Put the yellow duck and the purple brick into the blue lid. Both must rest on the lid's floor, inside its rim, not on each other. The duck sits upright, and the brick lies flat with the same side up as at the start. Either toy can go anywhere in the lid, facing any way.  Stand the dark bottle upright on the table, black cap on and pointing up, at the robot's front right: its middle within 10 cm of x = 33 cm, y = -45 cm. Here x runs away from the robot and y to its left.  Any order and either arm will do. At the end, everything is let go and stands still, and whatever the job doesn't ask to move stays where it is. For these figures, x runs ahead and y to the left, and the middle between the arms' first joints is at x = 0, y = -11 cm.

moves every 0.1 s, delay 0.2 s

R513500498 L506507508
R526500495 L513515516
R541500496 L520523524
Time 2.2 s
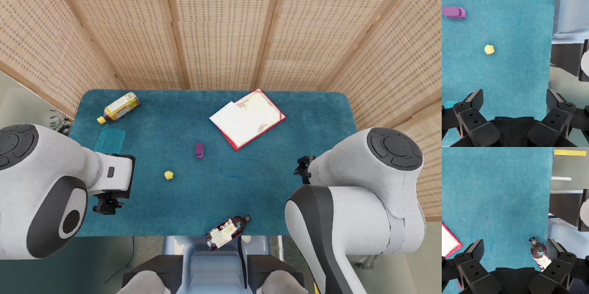C569 R560647272499600499499499400085e559562154 L435644274498600501499501400085e434562155

R550500497 L527530530
R553501499 L531534533
R542501500 L526528527
R541501500 L526527529498498498500
R543502500 L526526531498498498500
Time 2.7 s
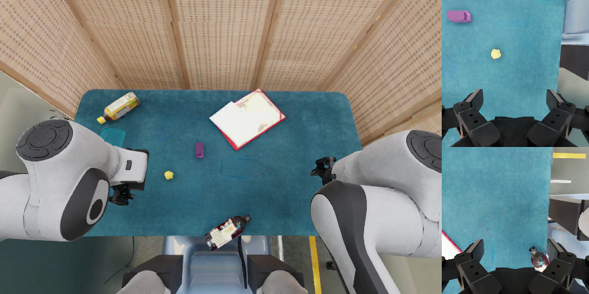C569 R572647271498600499497499400085e559562154 L439650280497600503497503400085e434559162

R548503499 L529528534499498498500
R541503500 L525524528
R542503497 L527526529498498498500
R544503494 L528528530499498498500
R548504490 L530530533499498498500
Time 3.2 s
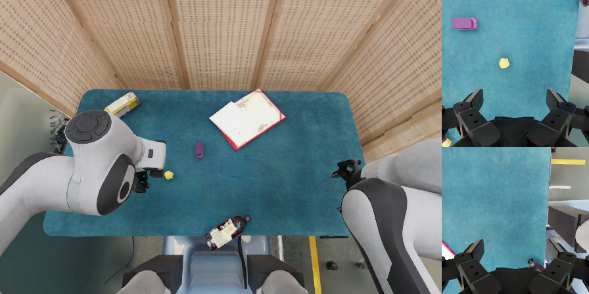C569 R588646269498600500497500400085e558562154 L447659290497600502497502400085e435555177

R541504491 L526526528499498498500
R541503489 L527527529498498498500
R542503487 L527528530499498498500
R546503484 L529530533
R539503487 L525526528
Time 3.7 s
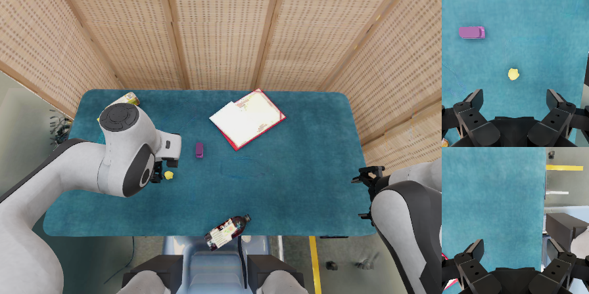C569 R602646264498600500497500400085e558562154 L455667298498600501497501400085e437554191

R541503486 L525528529
R543503486 L525530531
R547503484 L526532534
R540504487 L522528529
R537504489 L523531530
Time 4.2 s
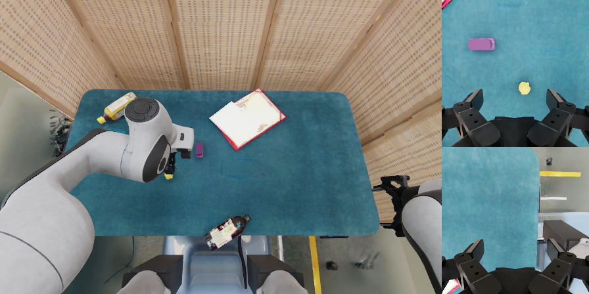C569 R615646258498600501497501400085e558562154 L463676307500600501498501400085e439555205

R534504491 L524533531
R535504492 L526535534
R528504495 L521529527
R524504496 L521532528
R520504498 L520534528
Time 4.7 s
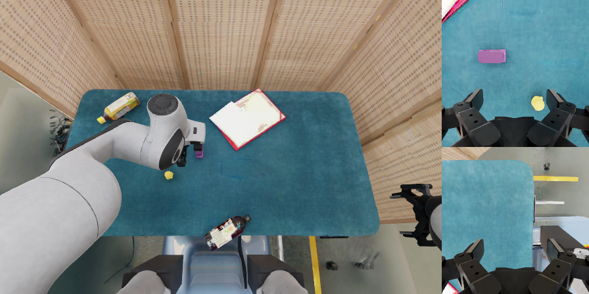C569 R626646253498600501497501400085e559561156 L470685316500600501498501400085e441559220

R519504498 L521535528500499500500
R517504499 L519532525
R514504499 L515531521
R512503500 L511528518
R510503500 L509525515
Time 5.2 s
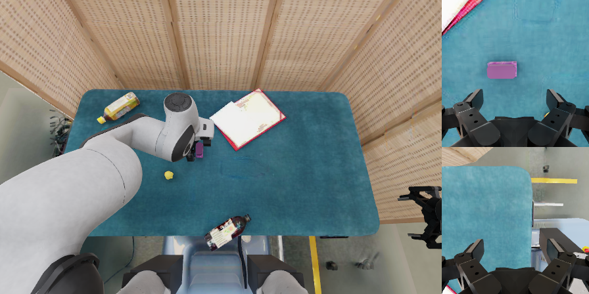C569 R631646252498600500497500400085e560560158 L477695323500600500497500400085e443565231

R509503500 L507522512
R508504500 L506519511
R508504500 L504515509
R507504500 L504514509
R506503500 L503514508
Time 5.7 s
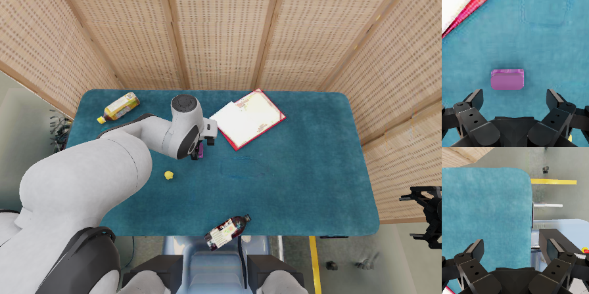C569 R632646252498600500498500400085e560560158 L479702326500600499497499400085e444569238

R506503500 L503515508
R506502500 L503515508
R505502500 L502512507
R504502500 L501510507
R504502500 L501507506
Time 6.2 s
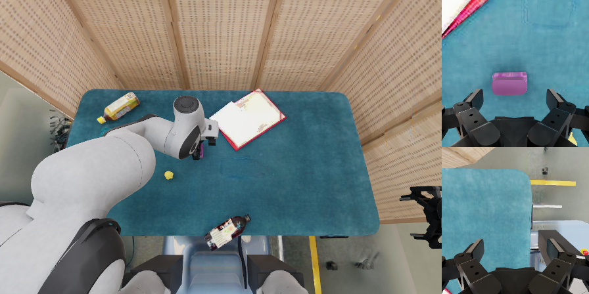C569 R632647252499600499498499400085e561559159 L480704327501600499497499400085e445571240

R503502500 L500506506
R503501500 L500505505
R502501500 L500506505
R502500500 L500506504
R502501500 L500506504
R502501500 L500506504
R502501500 L500506504
R502501500 L500506504
R502501500 L500505504
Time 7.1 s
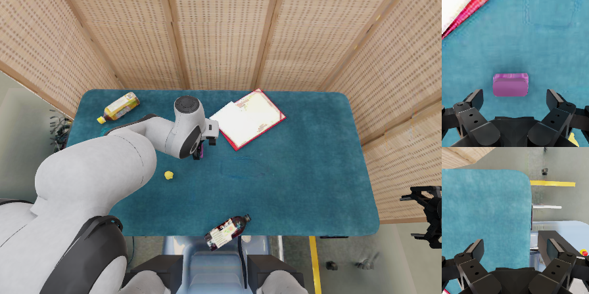C569 R633647252499600499499499400085e561559160 L480705327501600499497499400085e445572241

L501504503
L500502502
hold
hold
hold
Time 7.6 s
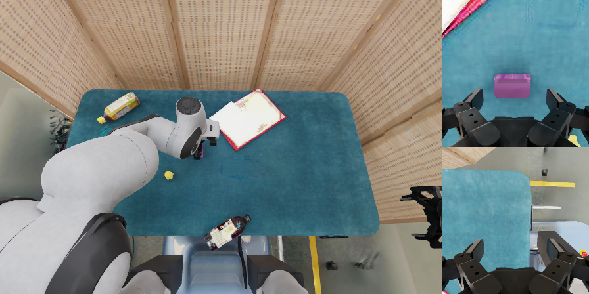C569 R633647252499600499499499400085e561559160 L481707328500600500498500400085e446572242

hold
L500507501
L500515502
L500521502
L500524502
L500523502
L500521502
L500517503
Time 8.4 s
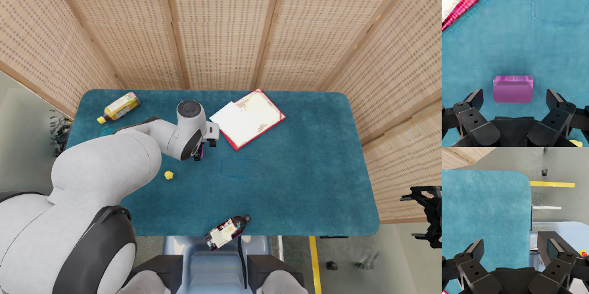C569 R634647252500600499499499400085e561559160 L480712328499600500498500400085e446575245

L501513503
L501509503
L501506502
L501503502
L500502501
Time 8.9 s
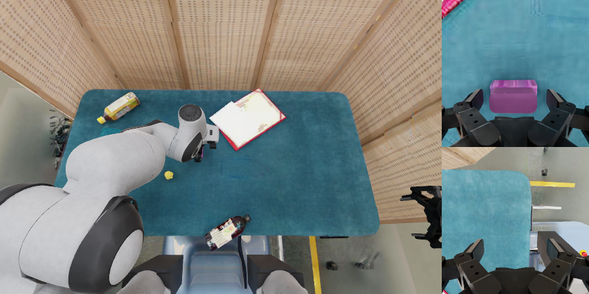C569 R634647252500600499499499400085e561559160 L480718329500600500498500400085e447578248

L500501501500500500460
L500500501500500500460
L500500501500500500460
L500500500500500500460
L500500500500500500460
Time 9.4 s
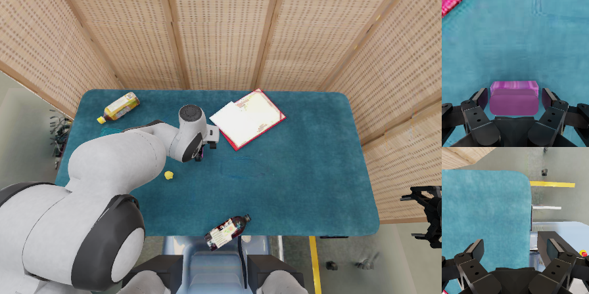C569 R634647252500600499499499400085e561559160 L480719329500600500498500400069e447579248

L500501500500500500460
L500501500500500500460
L500501500500500500460
hold
hold
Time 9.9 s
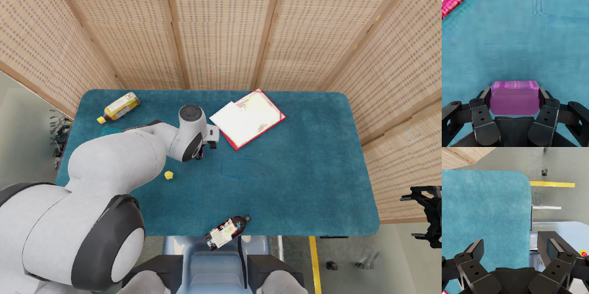C569 R634647252500600499499499400085e561559160 L480718329500600500498500400059e447578248

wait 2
L493489501500496500490
L487478502500492500490
L469467505500485500490
L453457506499479499490
L446459503498477499490
L444464500498477498490
L450473496498479498490
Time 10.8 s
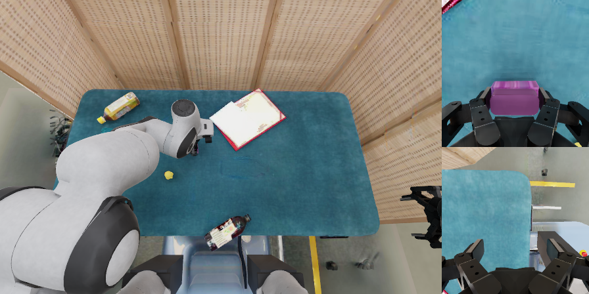C569 R634647252500600499499499400085e561559160 L472713334498600502512502401059e445577247

L455481493497480498490
L457485492497480497490
L459487492497480497490
L457487494497480497490
L456488495498480497490
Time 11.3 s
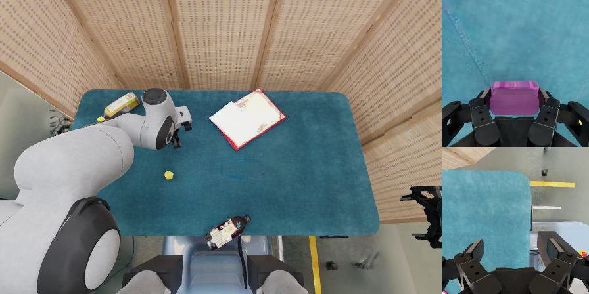C569 R634647252500600499499499400085e561559160 L452706338497600502537503407059e440573244

L457488497498480497490
L457489498498480497490
L458490500498480497490
L458491501498480496490
L458493503498480496490
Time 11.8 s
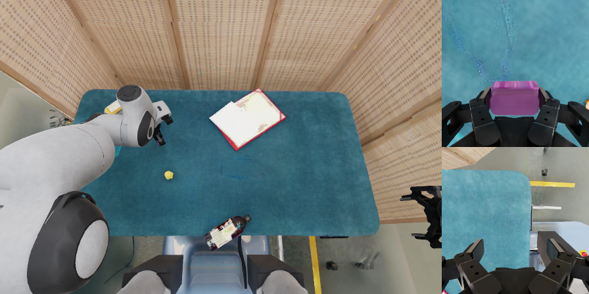C569 R634647252500600499499499400085e561559160 L435705340497600502556504417059e436573244

L458495504498480496490
L458497506498480496490
L473499504498486496490
L473500505498486496490
L471500505498485496490
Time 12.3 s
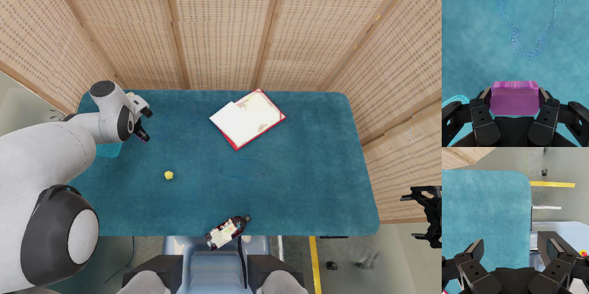C569 R634647252500600499499499400085e561559160 L415703342497600502576504435059e431574245

L465500507498482496490
L473500505498486496490
L471501505499486496490
L469502506499485496490
L464503507499482496490
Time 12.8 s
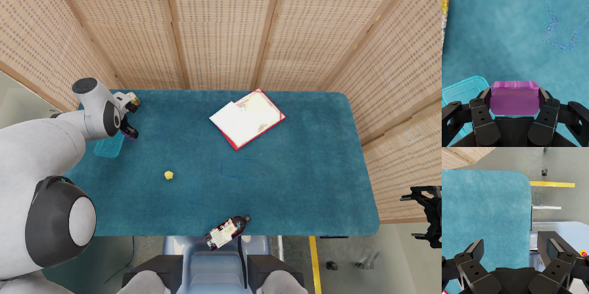C569 R634647252500600499499499400085e561559160 L402704344496600501586504449059e427577248

L473502506499486495490
L472504507499486495490
L471506507499485495490
L469507508499484496490
L473506507499486496490
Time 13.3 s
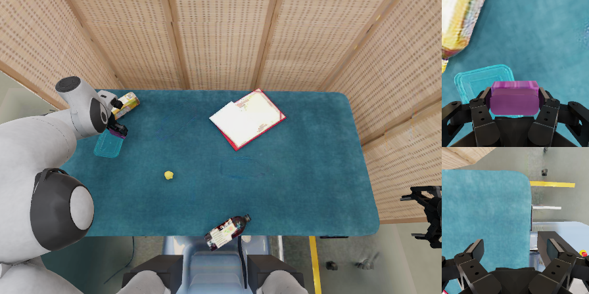C569 R634647252500600499499499400085e561559160 L389705347496600501594504465059e424580251

L478508507499488495490
L484508506499490495490
L487508505499491495490
L490507504499492495490
L493506504500493495490
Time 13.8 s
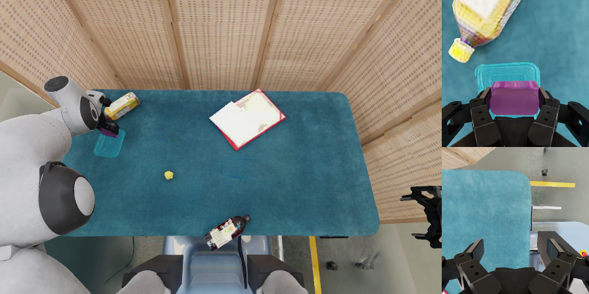C569 R634647252500600499499499400085e561559160 L378708349496600500598504478059e420585254

L496503503500495495490
L498503502500496495490
L499503502500496496490
L499504501500496496490
L498505501500496496490
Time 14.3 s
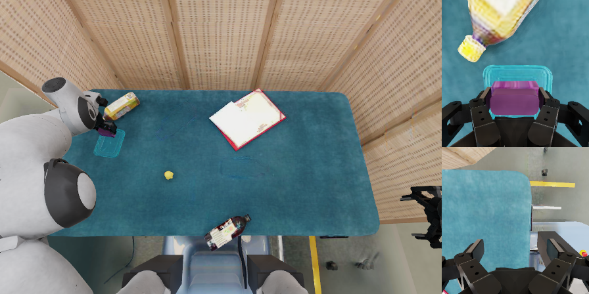C569 R634647252500600499499499400085e561559160 L374711350496600500599504484059e419589256

L500504501500497495490
L501502501500497495490
L502499501500498495490
L503498501500498495490
L504497500500498495490
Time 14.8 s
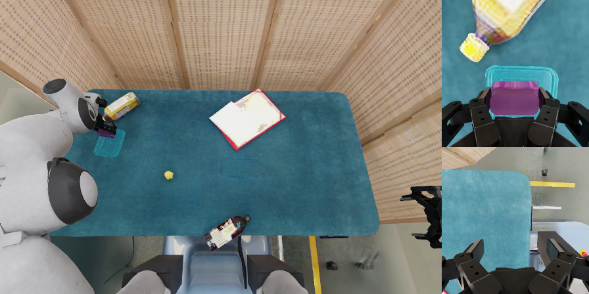C569 R634647252500600499499499400085e561559160 L372714350496600500599504487059e418591258

L504497500500498495490
L505497499500498495490
L505497499500498495490
L505497499500498495490
L505497499500499495490
L504497499500499495490
L504497499500499496490
L503498499500500497490
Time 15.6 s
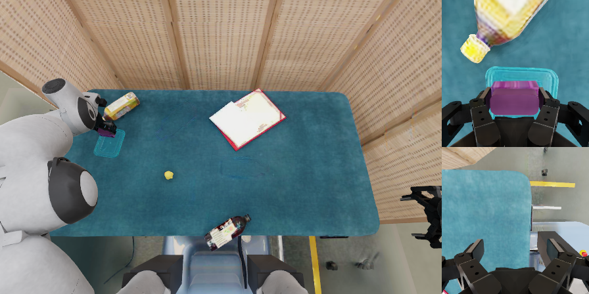C569 R634647252500600499499499400085e561559160 L372714350497600500599503488059e418591258

L504498499500500497490
L504498499500500497490
L504498499500500497490
L504498499500500497490
L504498499500500497490
L503498499500500497490
L502498499
L501498499
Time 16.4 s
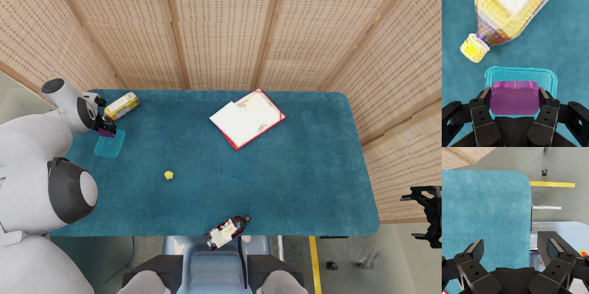C569 R634647252500600499499499400085e561559160 L373714350498600500599502489059e418591258

L501498499
L501498499
L502498500
L502498500
L502498500
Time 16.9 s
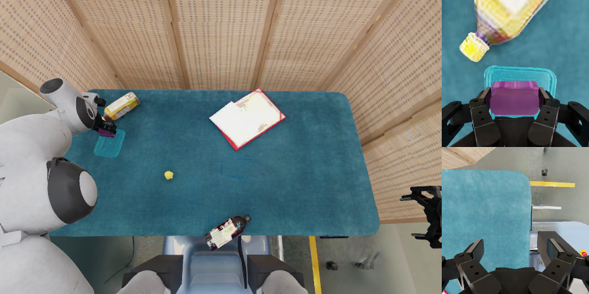C569 R634647252499600499499499400085e561559160 L373713350499600500599501490059e417591258

L502498500
L501499499
L501499499
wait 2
L502503498500501500490
L503508496500502500490
L503511495
L503514494500502500490
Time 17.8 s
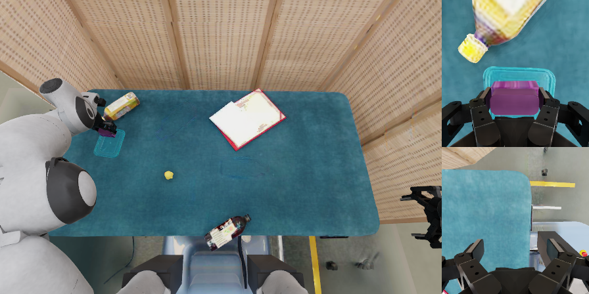C569 R634647252500600499499499400085e561559160 L373713350500600500599500489059e417591258

L502514495
L501514496
L500512498
L499510499501501501490
L498508500501501501522
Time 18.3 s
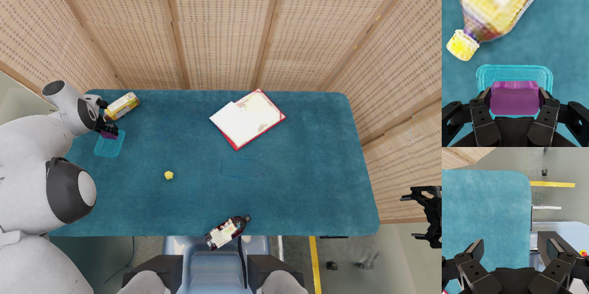C569 R634647252499600499499499400085e561559160 L374716349501600499599499486059e417591258

L498507501502501502522
L498507501502500502522
L498507501502500502516
L498507500501500502508
L498507500
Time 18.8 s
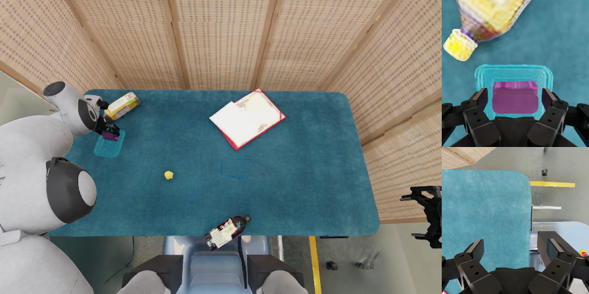C569 R634647252499600499499499400085e561559160 L375716349501600499599499486077e417591258

L498507500
L498507500
L498507500
L498506500
L499505500
L500502500
L502487499500501501500
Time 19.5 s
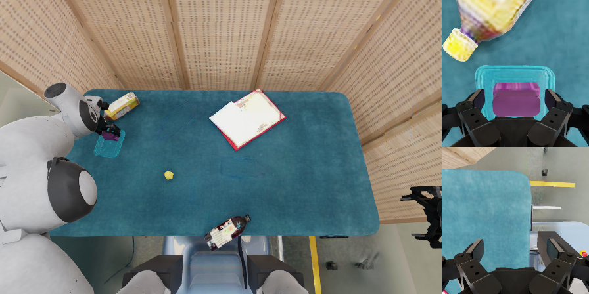C569 R634647252499600499499499400085e561559160 L374718349500600499599499486081e417592258

L505473497500502500500
L519457488500505500500
L533444477500508500500
L543448467499509500500
L547457460498509501500
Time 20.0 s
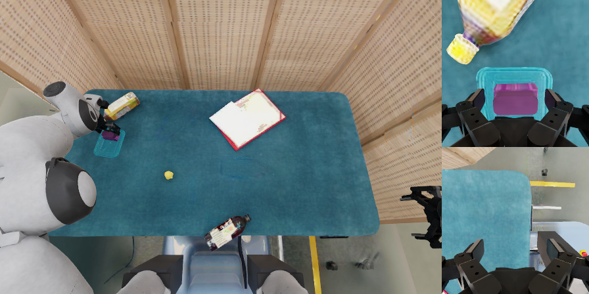C569 R634647252499600499499499400085e561559160 L376714350500600501599500484081e418589257

L546467456497509501500
L533479462498507501500
L531485464499506501482
L531488465499507502482
L536489464499508502485
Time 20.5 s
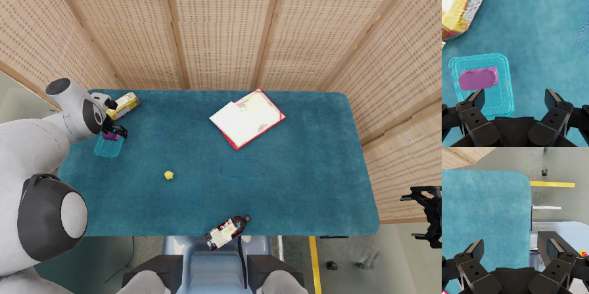C569 R634647252499600499499499400085e561559160 L391702341501600501597499474079e425576246

L530489470500507502494
L532489471500506501500
L533490469500506501500
L537491467500507501500
L530491472500506502500
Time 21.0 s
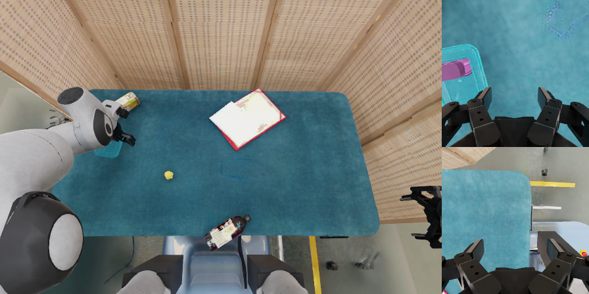C569 R634647252499600499499499400085e561559160 L402701333501600500595499467063e428570240

L531491471500506502500
L532491471500505502500
L536492468501505502500
L530492473501504502500
L532493472501504502500
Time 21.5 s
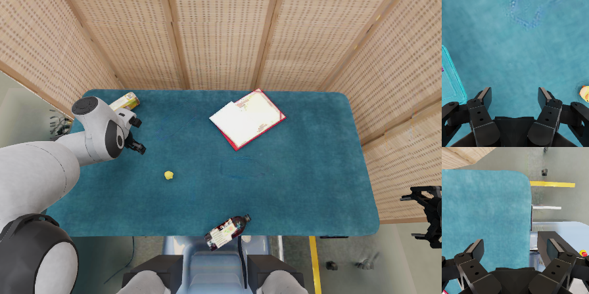C569 R634647252499600499499499400085e561559160 L415701323501600499591499458063e431565233

L533494472500504502500
L536494470500505502500
L529494475500503502500
L530496474501504501500
L531497474501504501500
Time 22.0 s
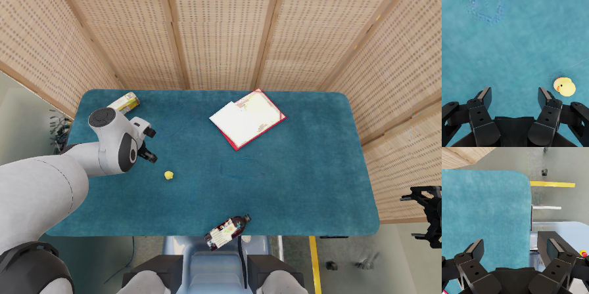C569 R634647252499600499499499400085e561559160 L427701315501600499588499452063e434562227

L532498473501505502500
L529498476501504502500
L525500479501503502500
L520501482501502502500
L515501485501502502500
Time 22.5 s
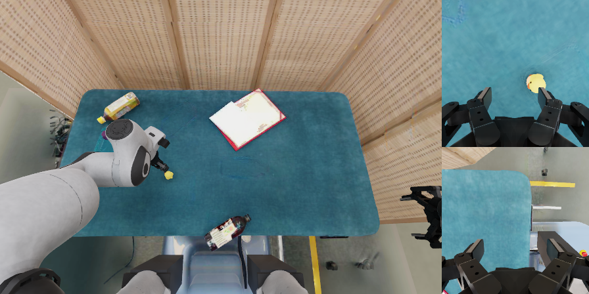C569 R634647252499600499499499400085e561559160 L439702307501600499583499445063e436560223

L512501488
L510500490501501501500
L508499492
L506500494
L505501495501500501500
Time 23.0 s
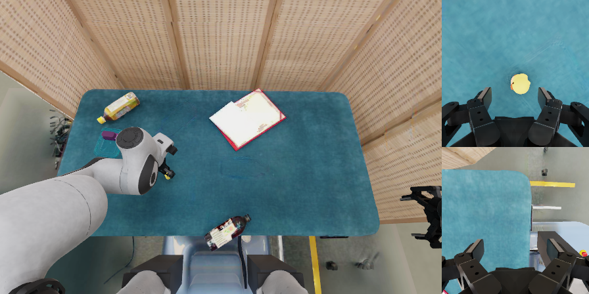C569 R634647252499600499499499400085e561559160 L445705302501600499581499441063e438560221

L505502495
L505504496
L504503497
L503502498
L503501499
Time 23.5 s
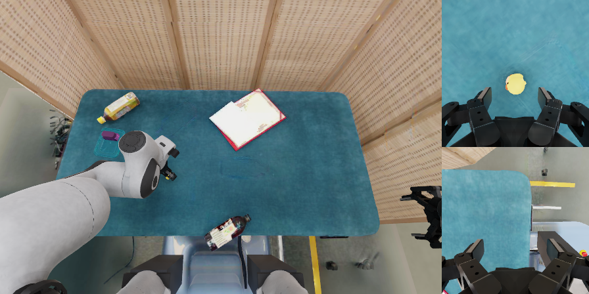C569 R634647252499600499499499400085e561559160 L447706300501600500580499440063e438560221

L502501500
L502500500
L502500500
L502500500
L502500500
L502500500
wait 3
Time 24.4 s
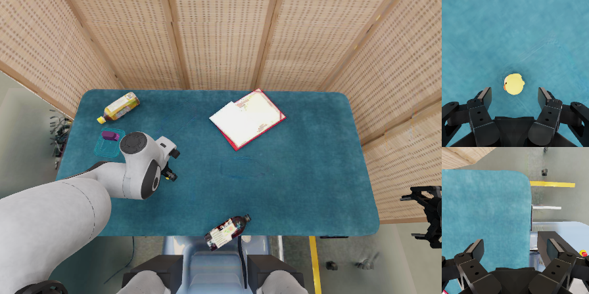C569 R634647252499600499499499400085e561559160 L447706300501600500580500440063e438560221

hold
hold
hold
L499508500
L499516501
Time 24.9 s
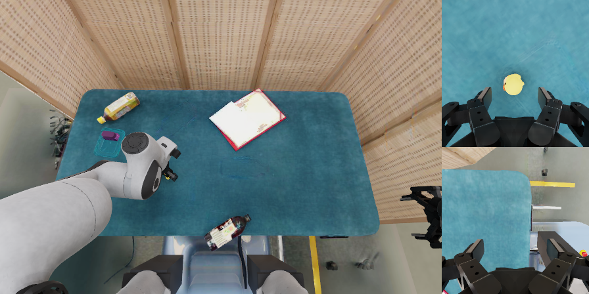C569 R634647252499600499499499400085e561559160 L448706300500600500581500441063e438560222

L499522501
L499526501
L499526501
L499524502
L500519503
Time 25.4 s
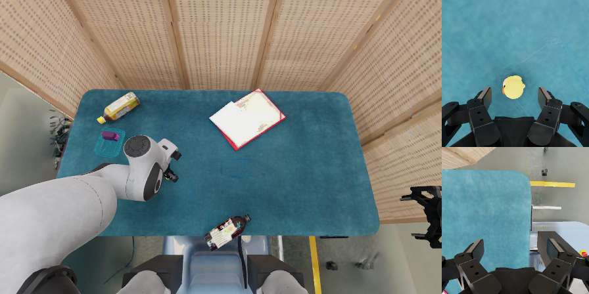C569 R634647252499600499499499400085e561559160 L447711299500600501581501441063e439561225

L500516504
L501511505
L501509506
L501506507
L501504507
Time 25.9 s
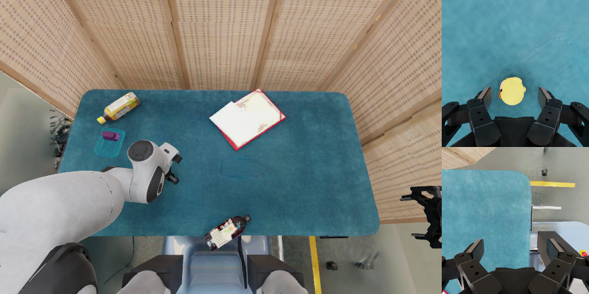C569 R634647252499600499499499400085e561559160 L447717298499600501581501441063e440564230

L501503507499501499460
L501503506499501499460
L501502506499501499460
L500502505499501499460
L500502505499500499460
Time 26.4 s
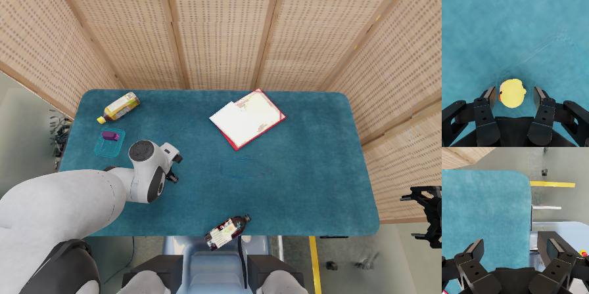C569 R634647252499600499499499400085e561559160 L447718299499600501581501441052e440564231

L500502505499500499466
L500502505499500499473
L500502505499500499473
L500502505499500499473
L500502505
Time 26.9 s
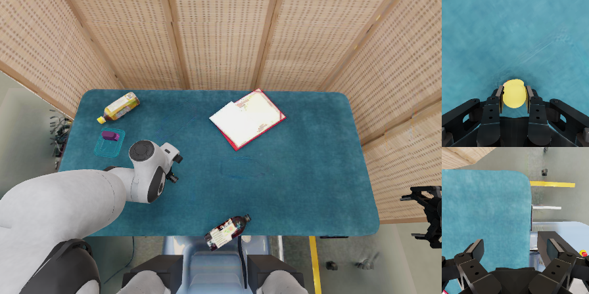C569 R634647252499600499499499400085e561559160 L447718299499600501581501441028e440564231

L500502505
L500503504
L499502502
L495491503499500500490
L491480504499498500490
L475468511500493500490
L460457515500489500490
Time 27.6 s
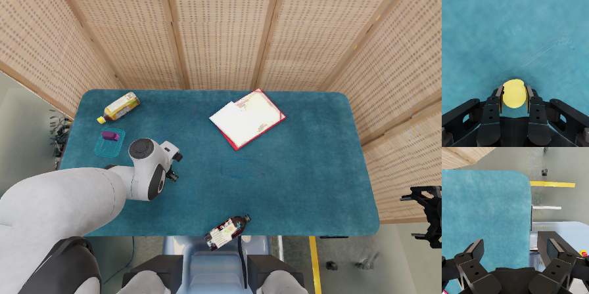C569 R634647252499600499499499400085e561559160 L447718300500600500581500442028e440565232

L451459516500487500490
L449464515500486500490
L454473512500487500490
L457482511500488500490
L458487512499488500490
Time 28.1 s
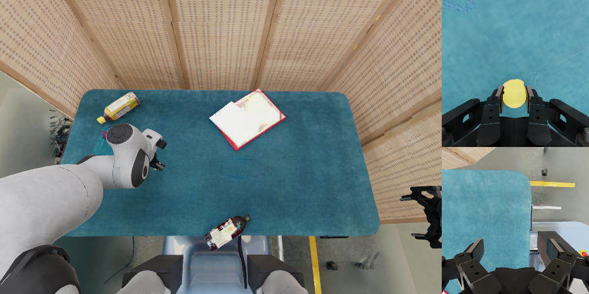C569 R634647252499600499499499400085e561559160 L433707308499600500588501453028e436562228

L459490513499488499490
L457494515499488499490
L456497517499488500490
L456499517499489500490
L455500518499489500490
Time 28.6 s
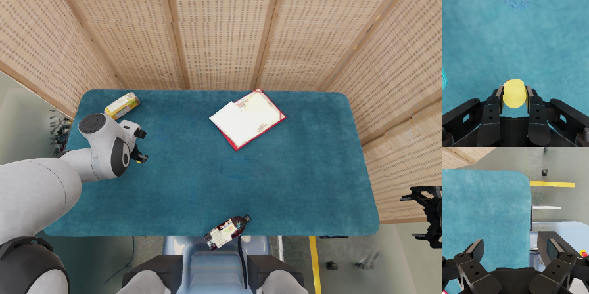C569 R634647252499600499499499400085e561559160 L417703314500600501594501467028e432563228

L455500519499489500490
L455500519499489500490
L455501519499489500490
L455502520499489499490
L455502519499489499490
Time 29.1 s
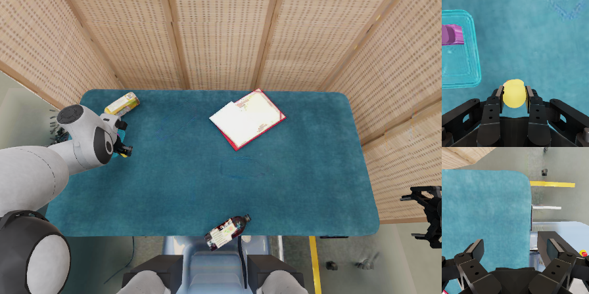C569 R634647252499600499499499400085e561559160 L401703321499600501598501481028e428566235

L455505520498489500490
L456507519498489500490
L460508518499490500490
L468506515499491500490
L475507512499493500490
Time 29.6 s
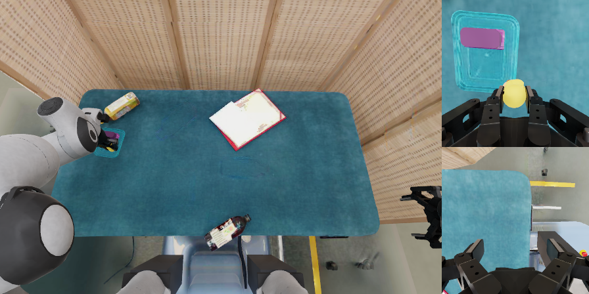C569 R634647252499600499499499400085e561559160 L384706328500600501600500494028e423572242

L480506510499494500490
L483506508499494500490
L485505507499495500490
L487503505499495500490
L490500503499496501490
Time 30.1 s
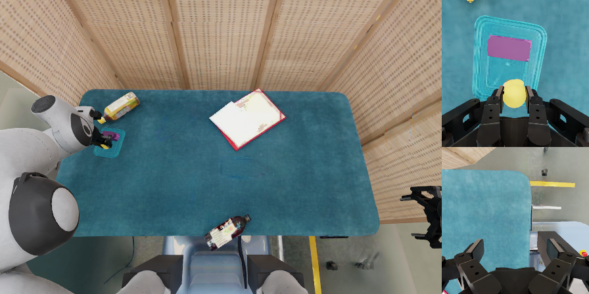C569 R634647252499600499499499400085e561559160 L376710332500600501600500501028e420578247

L492500502499496501490
L493500502499496500490
L493501501499496500490
L493501501500496500490
L494499500500497501490
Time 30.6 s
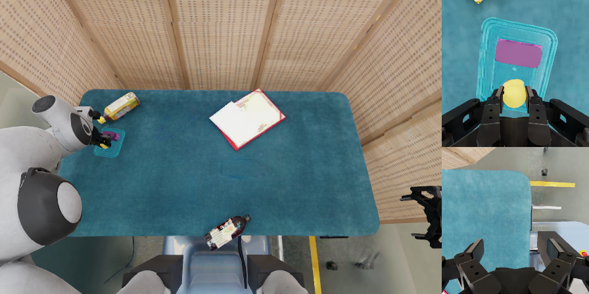C569 R634647252499600499499499400085e561559160 L374713334500600500600500503028e419581250

L496497500
L497495501
L497494501
L497494501
L497494500
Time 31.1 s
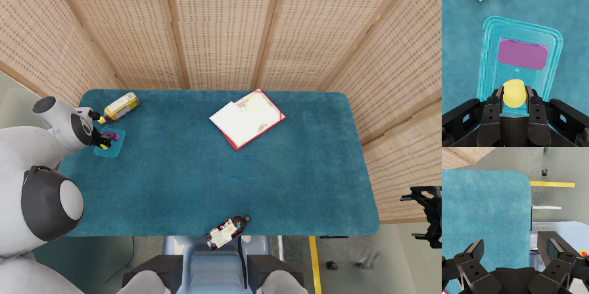C569 R634647252499600499499499400085e561559160 L373714334501600500600499504028e418582251

L497494500
L497494500
L497495499
L498495499
L498495499
L498495499
L498495499
L498495499
L498495499
L499496499
L501496499
L502497499
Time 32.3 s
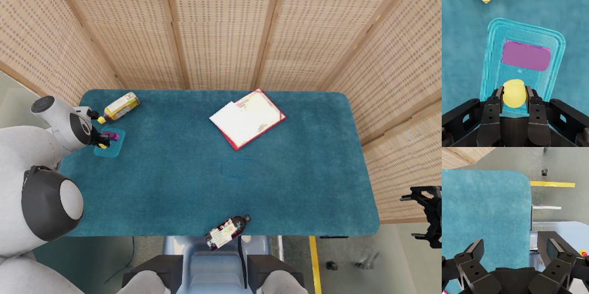C569 R634647252499600499499499400085e561559160 L372714334500600500600500506028e418582251

L502497498
L502498498
L502498498
L502498498
L502498498
L502498498
L501498498
L501502497
L501507495
L501510494
L501514494
L501514495
L500514496
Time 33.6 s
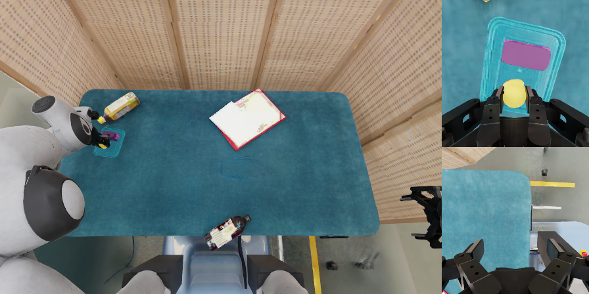C569 R634647252499600499499499400085e561559160 L372714334499600500600501506028e419582251

L500512498
L500509499
L500507500501501500534
L500506500501501500534
L500506500501501500534
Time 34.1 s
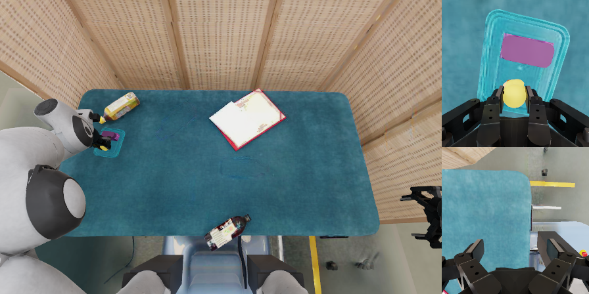C569 R634647252499600499499499400085e561559160 L372716332499600499600501507028e419582252

L500506500501501500526
L500506500501501500518
L501506500501501499510
L501505500
L501503501
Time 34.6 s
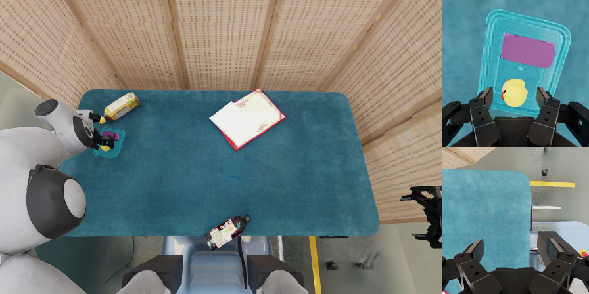C569 R634647252499600499499499400085e561559160 L372717332499600499600501507061e419583252

hold
hold
hold
hold
hold
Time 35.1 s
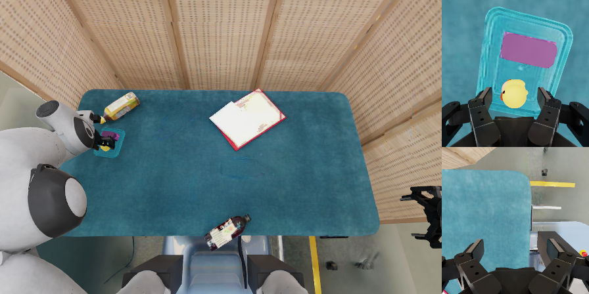C569 R634647252499600499499499400085e561559160 L372718332499600499600501507061e419583252

hold
L504487498499502500500
L508475495498504500500
L526463484497508500500
L543453471494512500500
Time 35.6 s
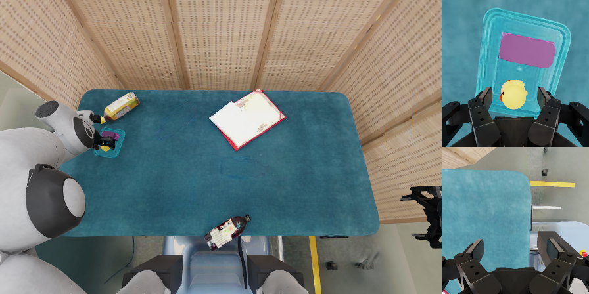C569 R634647252499600499499499400085e561559160 L372718333500600500600500505061e419582251

L551457462493513501500
L552463457493513501500
L548471456493511502500
L533480461494508502500
L531484462494507502524
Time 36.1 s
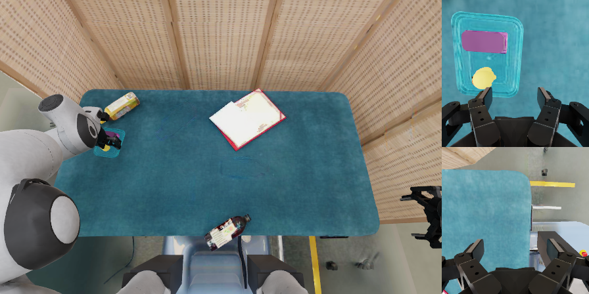C569 R634647252499600499499499400085e561559160 L386706328501600497600499491061e424574243

L531486462494506503524
L536486460494507503521
L530487466495505503513
L532486466495505503500
L533487465495505503500
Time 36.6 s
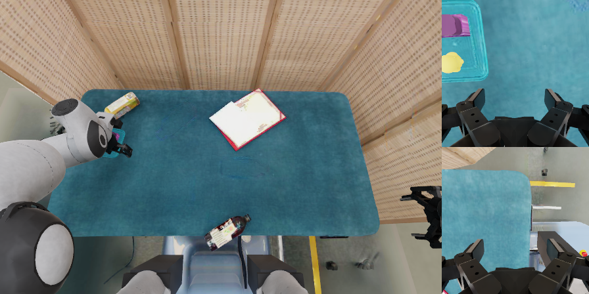C569 R634647252499600499499499400085e561559160 L399703318500600493598499480083e428567235

L537487462495506503500
L531489467495504503500
L533489467495505503500
L534490466495505504500
L537490464495506504500
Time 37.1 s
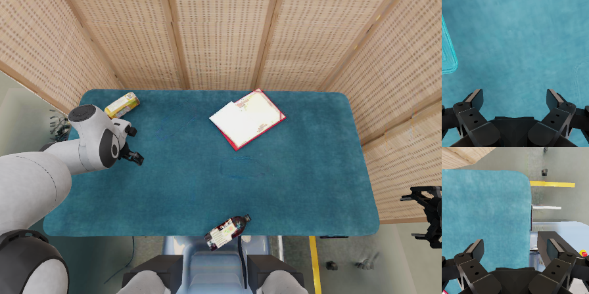C569 R634647252499600499499499400085e561559160 L411701311499599490596498471085e431563229

L530491469496504504500
L531491468496504504500
L531491467496505504500
L535491464496506505500
L529492469497504504500
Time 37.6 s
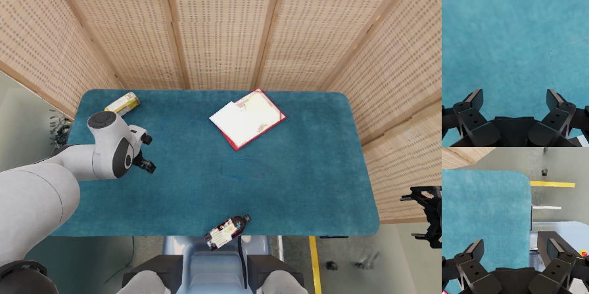C569 R634647252499600499499499400085e561559160 L425700302496599486592498462085e434560222

L530492469497504505500
L530492468497505505500
L533492466496506505500
L527493470497504505500
L528493470497505505500
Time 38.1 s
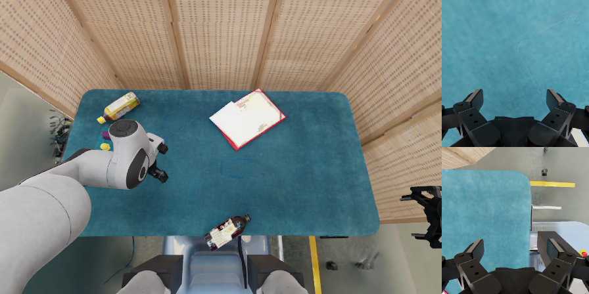C569 R634647252499600499499499400085e561559160 L438700293494598484588498453085e436558216

L528493469497505506500
L532493467497506506500
L525493472498504506500
L526493472498505506500
L526493471498505506500
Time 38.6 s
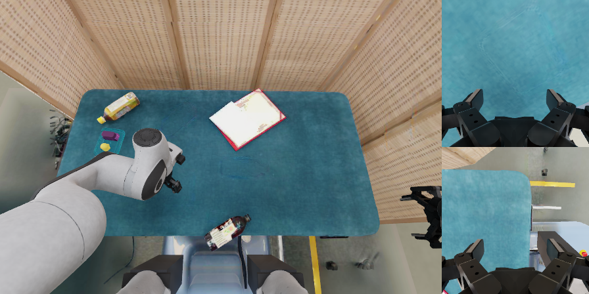C569 R634647252499600499499499400085e561559160 L451699284491598481584497445085e438556212

L530493469497506506500
L524494473498504506500
L526494472498504506500
L527494472498505505500
L531494469498506505500
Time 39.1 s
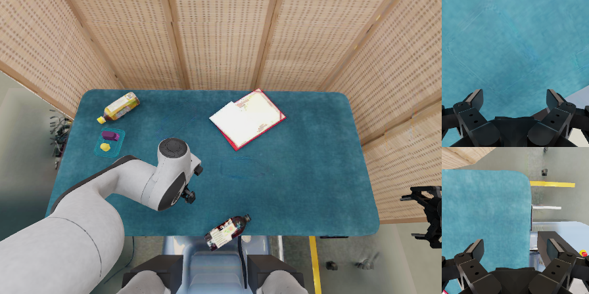C569 R634647252499600499499499400085e561559160 L464699276486597479578498438085e441556209

L525494474498504505500
L528495472498503505500
L529495471498504505500
L534495470498505505500
L527495475498503505500
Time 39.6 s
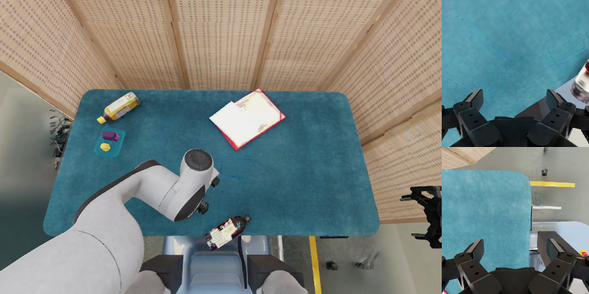C569 R634647252499600499499499400085e561559160 L475699268482596479572498430085e443556207

L529495475498503505500
L531496476498504505500
L536497475498505506500
L530498479498503506500
L532501478498504506500
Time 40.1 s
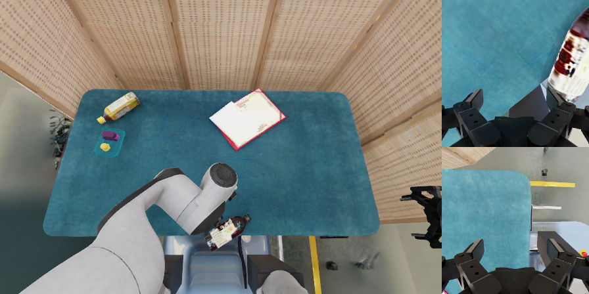C569 R634647252499600499499499400085e561559160 L486698259478595479565499424085e446556205

L533503478497504506500
L534504478497505506500
L531503480497503506500
L527504483498503506500
L522505486498502506500
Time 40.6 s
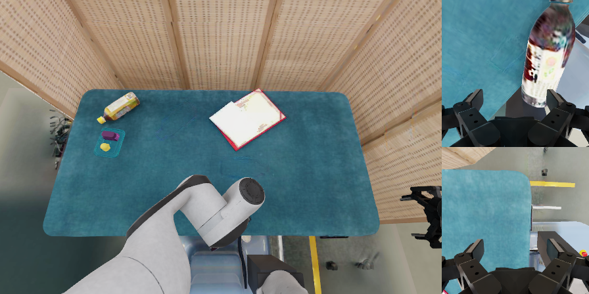C569 R634647252499600499499499400085e561559160 L500698250473594480556499417085e450557206

L518505489498502506500
L514504492499501506500
L511504494500500506500
L507502496500500506500
L505503497501500506500
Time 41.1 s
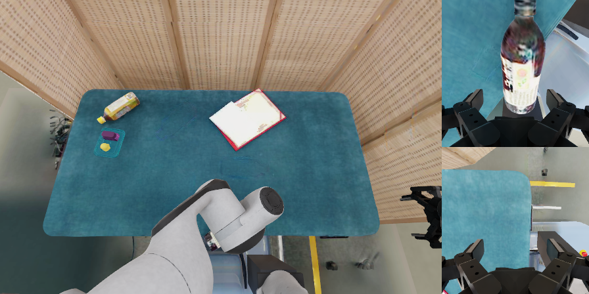C569 R634647252499600499499499400085e561559160 L507700245470593480551497414085e455558209

L504504498501500506500
L504505499501501506500
L504506499501501506500
L502504501502501506500
L499503502502500506500
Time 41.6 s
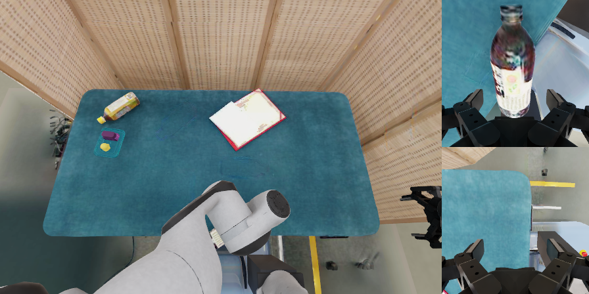C569 R634647252499600499499499400085e561559160 L511701242469593479549496413085e457559211

L498501503503499506500
L497500504503499506500
L497499504503499506500
L496499504503499506500
L496499504503499506500
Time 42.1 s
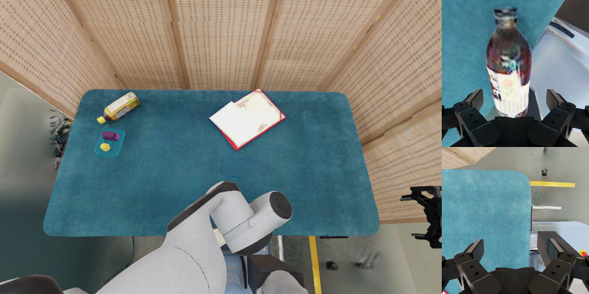C569 R634647252499600499499499400085e561559160 L512702242468592478547496412085e458560212

L496499504503499505500
L496499504503499505500
L497499504503499505500
L497499504503499505500
L496499504503499505500
L496499503503499505500
L496500503503499505500
L496500503503499505500
L496499503503499505500
L496500503503499505500
L496500503503499505500
L496500503503499505500
L496499503503499505500
L496500503503499505500
L497499503502499505500
L498499503502498504500
L498499503502498504500
L498500503502499504500
L498500503502499504500
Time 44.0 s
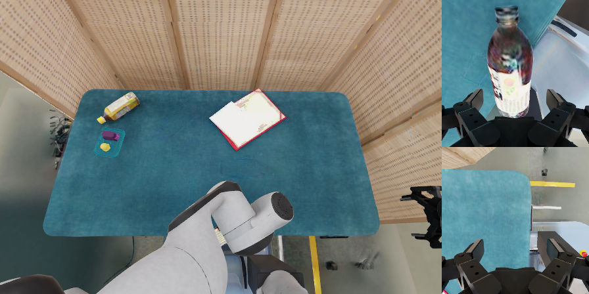C569 R634647252499600499499499400085e561559160 L512702242467592479547497412085e459560212

L498500503502499504500
L498500503502499504500
L498499503502499504500
L497508503502498504500
L497517503502498504500
L497525503502498503500
L499530504502498503500
L499531505502498502500
L499530506502498502500
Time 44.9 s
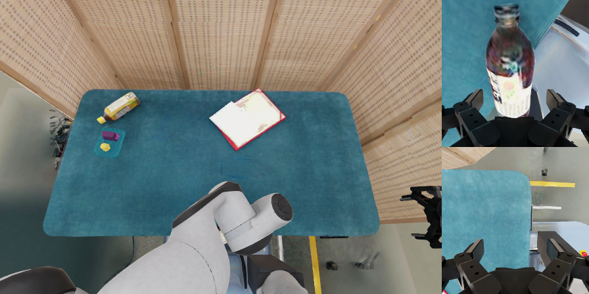C569 R634647252499600499499499400085e561559160 L511706241465592479547498412085e460562214

L499526507502498502500
L499523508502498502500
L500518508503499502500
L500516508503499502500
L501512507503499502500
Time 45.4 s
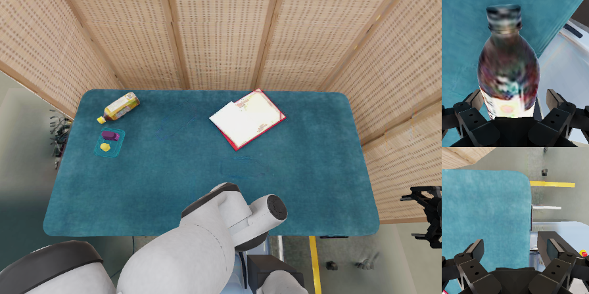C569 R634647252499600499499499400085e561559160 L511714241465591478548497412085e464565220

L500509507503499502500
L500507507503499502500
L500505507504498502500
L500504507504498501460
L499504507503499501460
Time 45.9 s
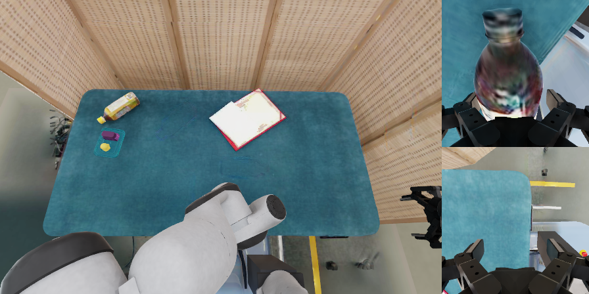C569 R634647252499600499499499400085e561559160 L511718241465591478548497412085e466567223

L499503507503499502460
L498503506503499502460
L498504504503499502460
L498504504503499502460
L498504504503499502460
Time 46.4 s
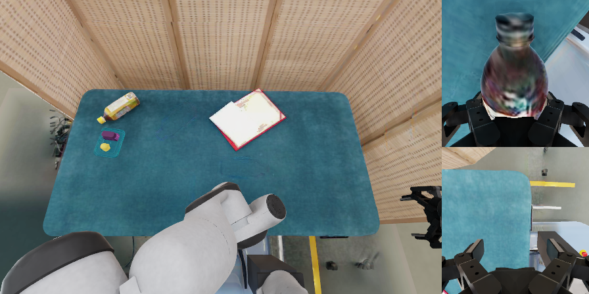C569 R634647252499600499499499400085e561559160 L511718242465591478548497412065e466567223

L498504504503499502490
L498504504503499502490
L498504504
L498503504
L500490505503500500490
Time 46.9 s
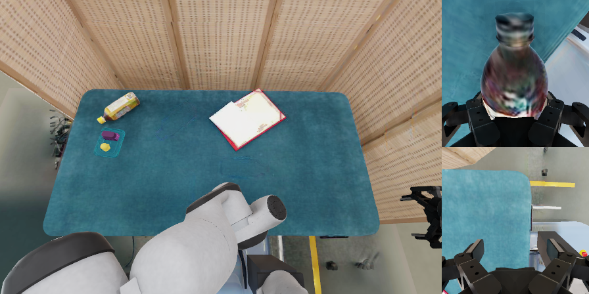C569 R634647252499600499499499400085e561559160 L511718242465591479548498412065e466567222

L502477506503501498490
L510454510506505493490
L517432513508508489490
L526423516510512483490
L528421515510514480490
L528434515510515478490
L527447515509516478490
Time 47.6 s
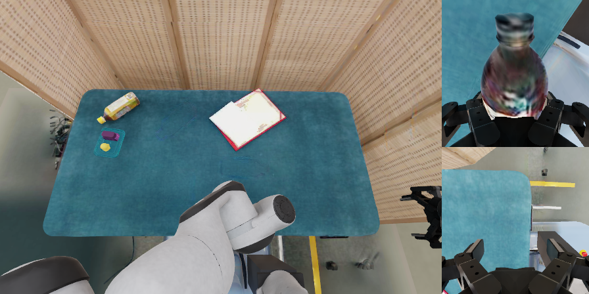C569 R634647252499600499499499400085e561559160 L519705247474596488541499409065e461562215

L528462516508516477490
L530471517507516477490
L533478519506516476490
L535481520505516476490
L536484522504516476490
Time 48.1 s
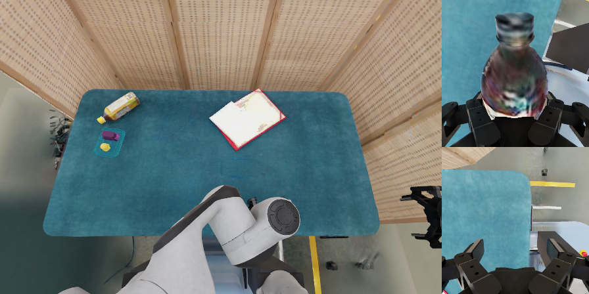C569 R634647252499600499499499400085e561559160 L534690253501600500522499402065e453557204

L538488523504516476490
L540492524503516476490
L544494524502516476490
L548494525501517476490
L552493527501517475490
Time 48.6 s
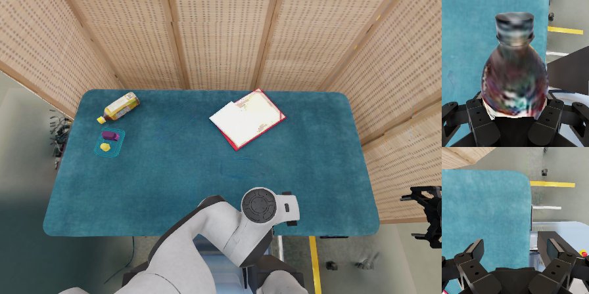C569 R634647252499600499499499400085e561559160 L547687259531595499503498400065e455558207

L555493528500517474490
L556493529499516474490
L557493529497516474490
L558492528495517473490
L559492528493517472490
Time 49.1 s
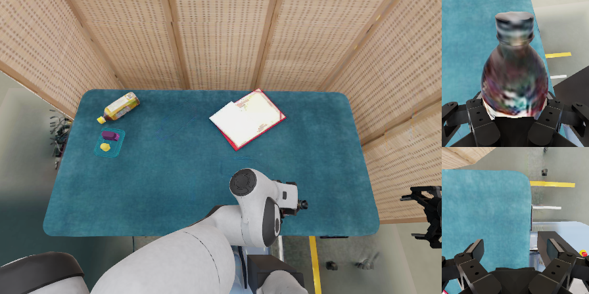C569 R634647252499600499499499400085e561559160 L560688265553585491484499401065e460562217

L559493528492516472490
L557495527492515473490
L553496525492513475490
L548495521493511478490
L541494518494509481490
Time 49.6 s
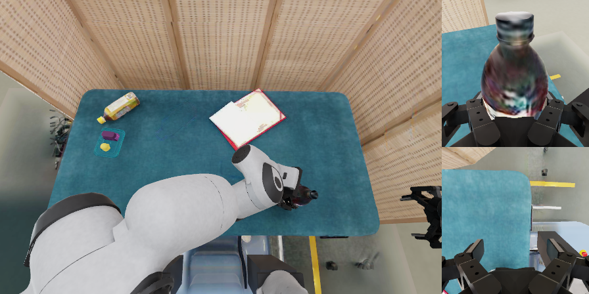C569 R634647252499600499499499400085e561559160 L577690272570565470463498407065e463575238

L534493515495508484490
L527492513496507486490
L522490511497507488490
L517488510498506490490
L514488508499505491490
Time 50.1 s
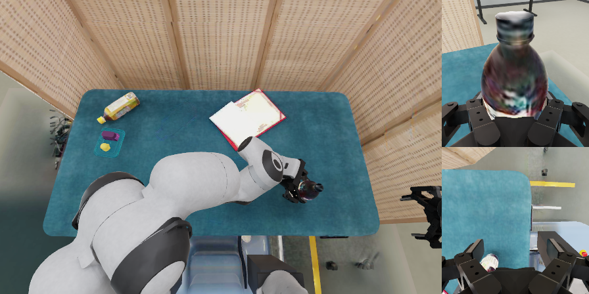C569 R634647252499600499499499400085e561559160 L587694276576551460455497411065e466588249

L512488508499504492490
L511489506499504492490
L510490506499505492490
L509489505499504493490
L507487505499504494490
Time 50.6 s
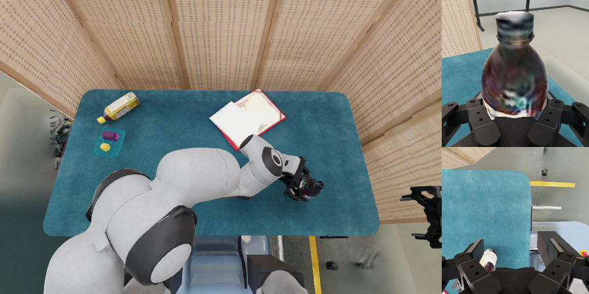C569 R634647252499600499499499400085e561559160 L591697278577546456452498412065e468594253

L506484504500503494490
L505483503500503495490
L505482503500503495490
L505482503500503495490
L504482503500503495490
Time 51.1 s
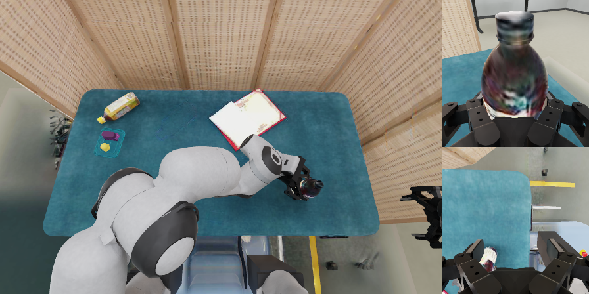C569 R634647252499600499499499400085e561559160 L592698278578544455451498413065e468597254

L504482502500503495490
L504483502500503495490
L504483502500503495490
L504483502500503495490
L504483502500503495490
L504483503500502495490
L503485503500502496490
L502489502
L501492500
L500493499
L500493499
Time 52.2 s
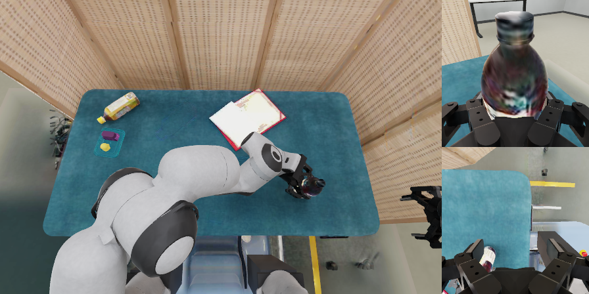C569 R634647252499600499499499400085e561559160 L593695279578542454450499414065e468597255

L500494500
L500494500
L500495500
L500501500
L500506500
L500511500
L500514500
L501513501
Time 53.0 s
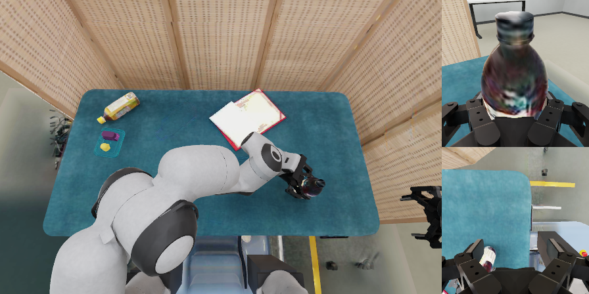C569 R634647252499600499499499400085e561559160 L593695279578542453449499414065e468597255

L501512503
L502509504
L501508503
L501508502
L501508502
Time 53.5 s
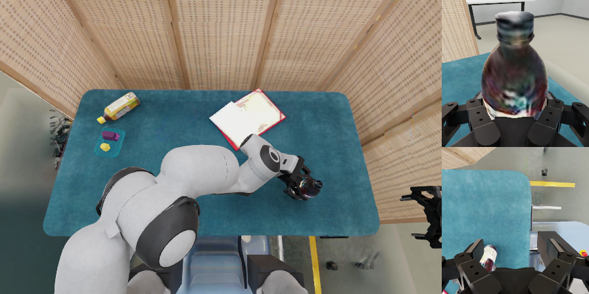C569 R634647252499600499499499400085e561559160 L593699278578540452448499414065e468600256

L501508502
L501508502
L501508502501499500520
L501508502501499500520
L501508502501499500520
L500508501501499501514
L500507500501499501506
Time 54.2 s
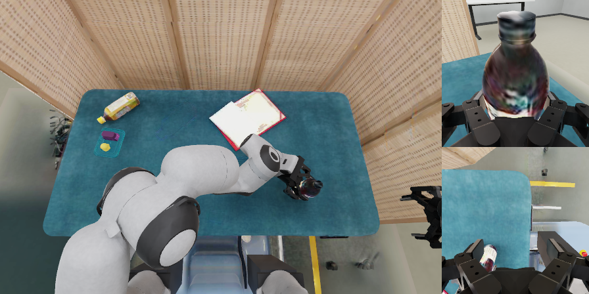C569 R634647252499600499499499400085e561559160 L593699279578540453448499414075e468600256

L500506500
L500505500
L500504500
L500504500
L500505500
L499505500
L499505500
L488495501
L477486502
L464471510
L452458515
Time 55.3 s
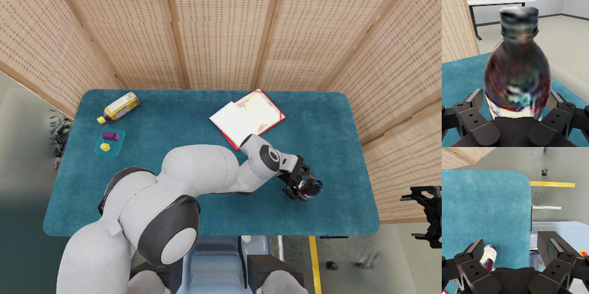C569 R634647252499600499499499400085e561559160 L593700280579540453449500414085e467600257

L446449516
L444447514500501503500
L453452507500501504500
L462458499499501506500
L475474491499500506500
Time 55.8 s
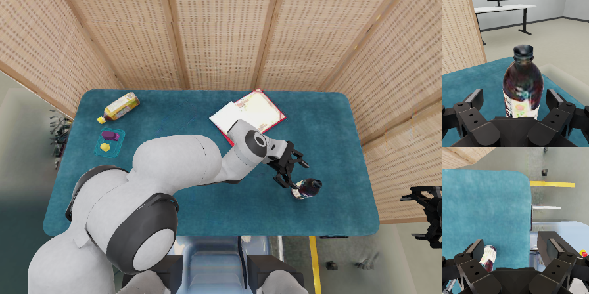C569 R634647252499600499499499400085e561559160 L581685290581537454449503414085e459592255

L483488487498500506500
L488498486498500506500
L489502487498500505500
L490503489498500505500
L491502490498500505500
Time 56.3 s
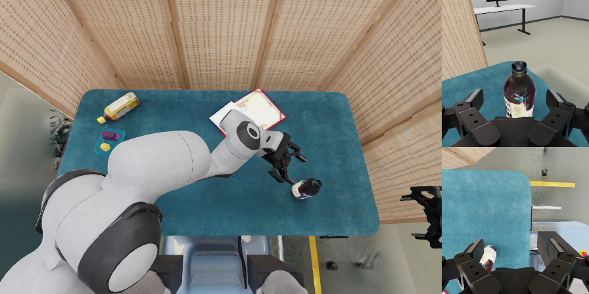C569 R634647252499600499499499400085e561559160 L576676291580539454449503414085e455584251

L491501491498500504500
L491501491498500504500
L491501492498499504500
L491501492498499505500
L491501492498499504500
L491501492498499504500
L491501492498499504500
L491500492499499504500
L491500492499499504500
L492500494499499504500
L492499495499499504500
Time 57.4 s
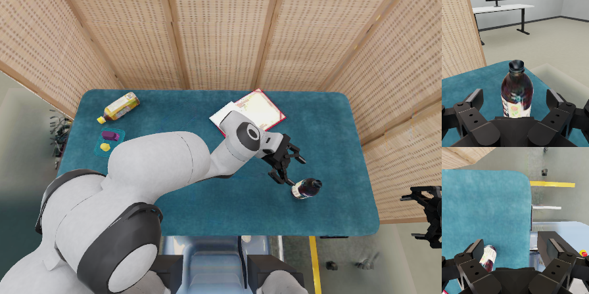C569 R634647252499600499499499400085e561559160 L575676290580539453448502414085e455584251

L493500496499499504500
L493500496499499504500
L493500496499499503500
L493500496499499503500
L493501496499499503500
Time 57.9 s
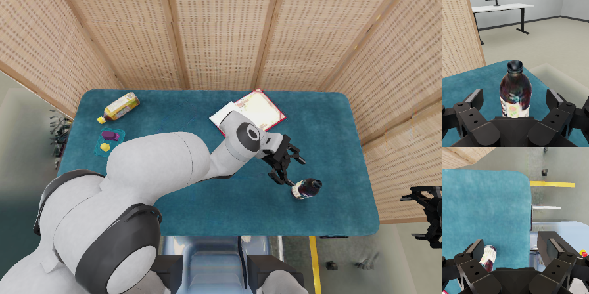C569 R634647252499600499499499400085e561559160 L575676289579539453448502414085e455584251

L493500496499499503500
L493500496499499503500
L493500496499499503500
L493500496499499503500
L493500496499499503500
L494500497
L496500498
L498500499
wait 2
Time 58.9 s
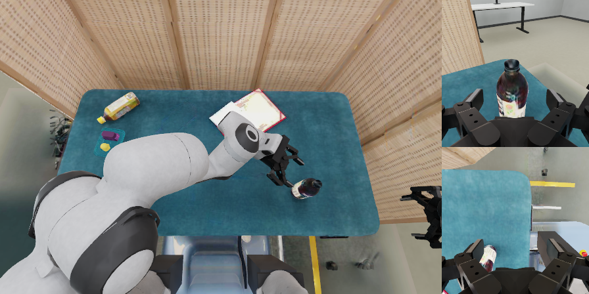C569 R634647252499600499499499400085e561559160 L573676288579540453449500414085e454582250

hold
L500501501
L500501502
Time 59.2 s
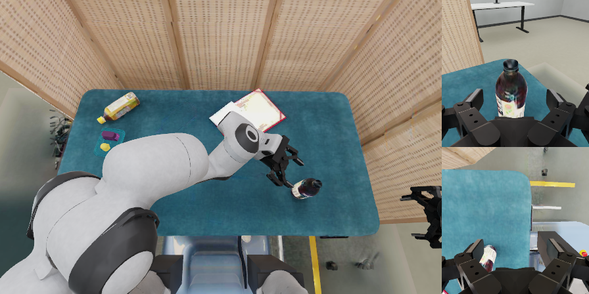C569 R634647252499600499499499400085e561559160 L573676288579540453449499414085e454582250

done
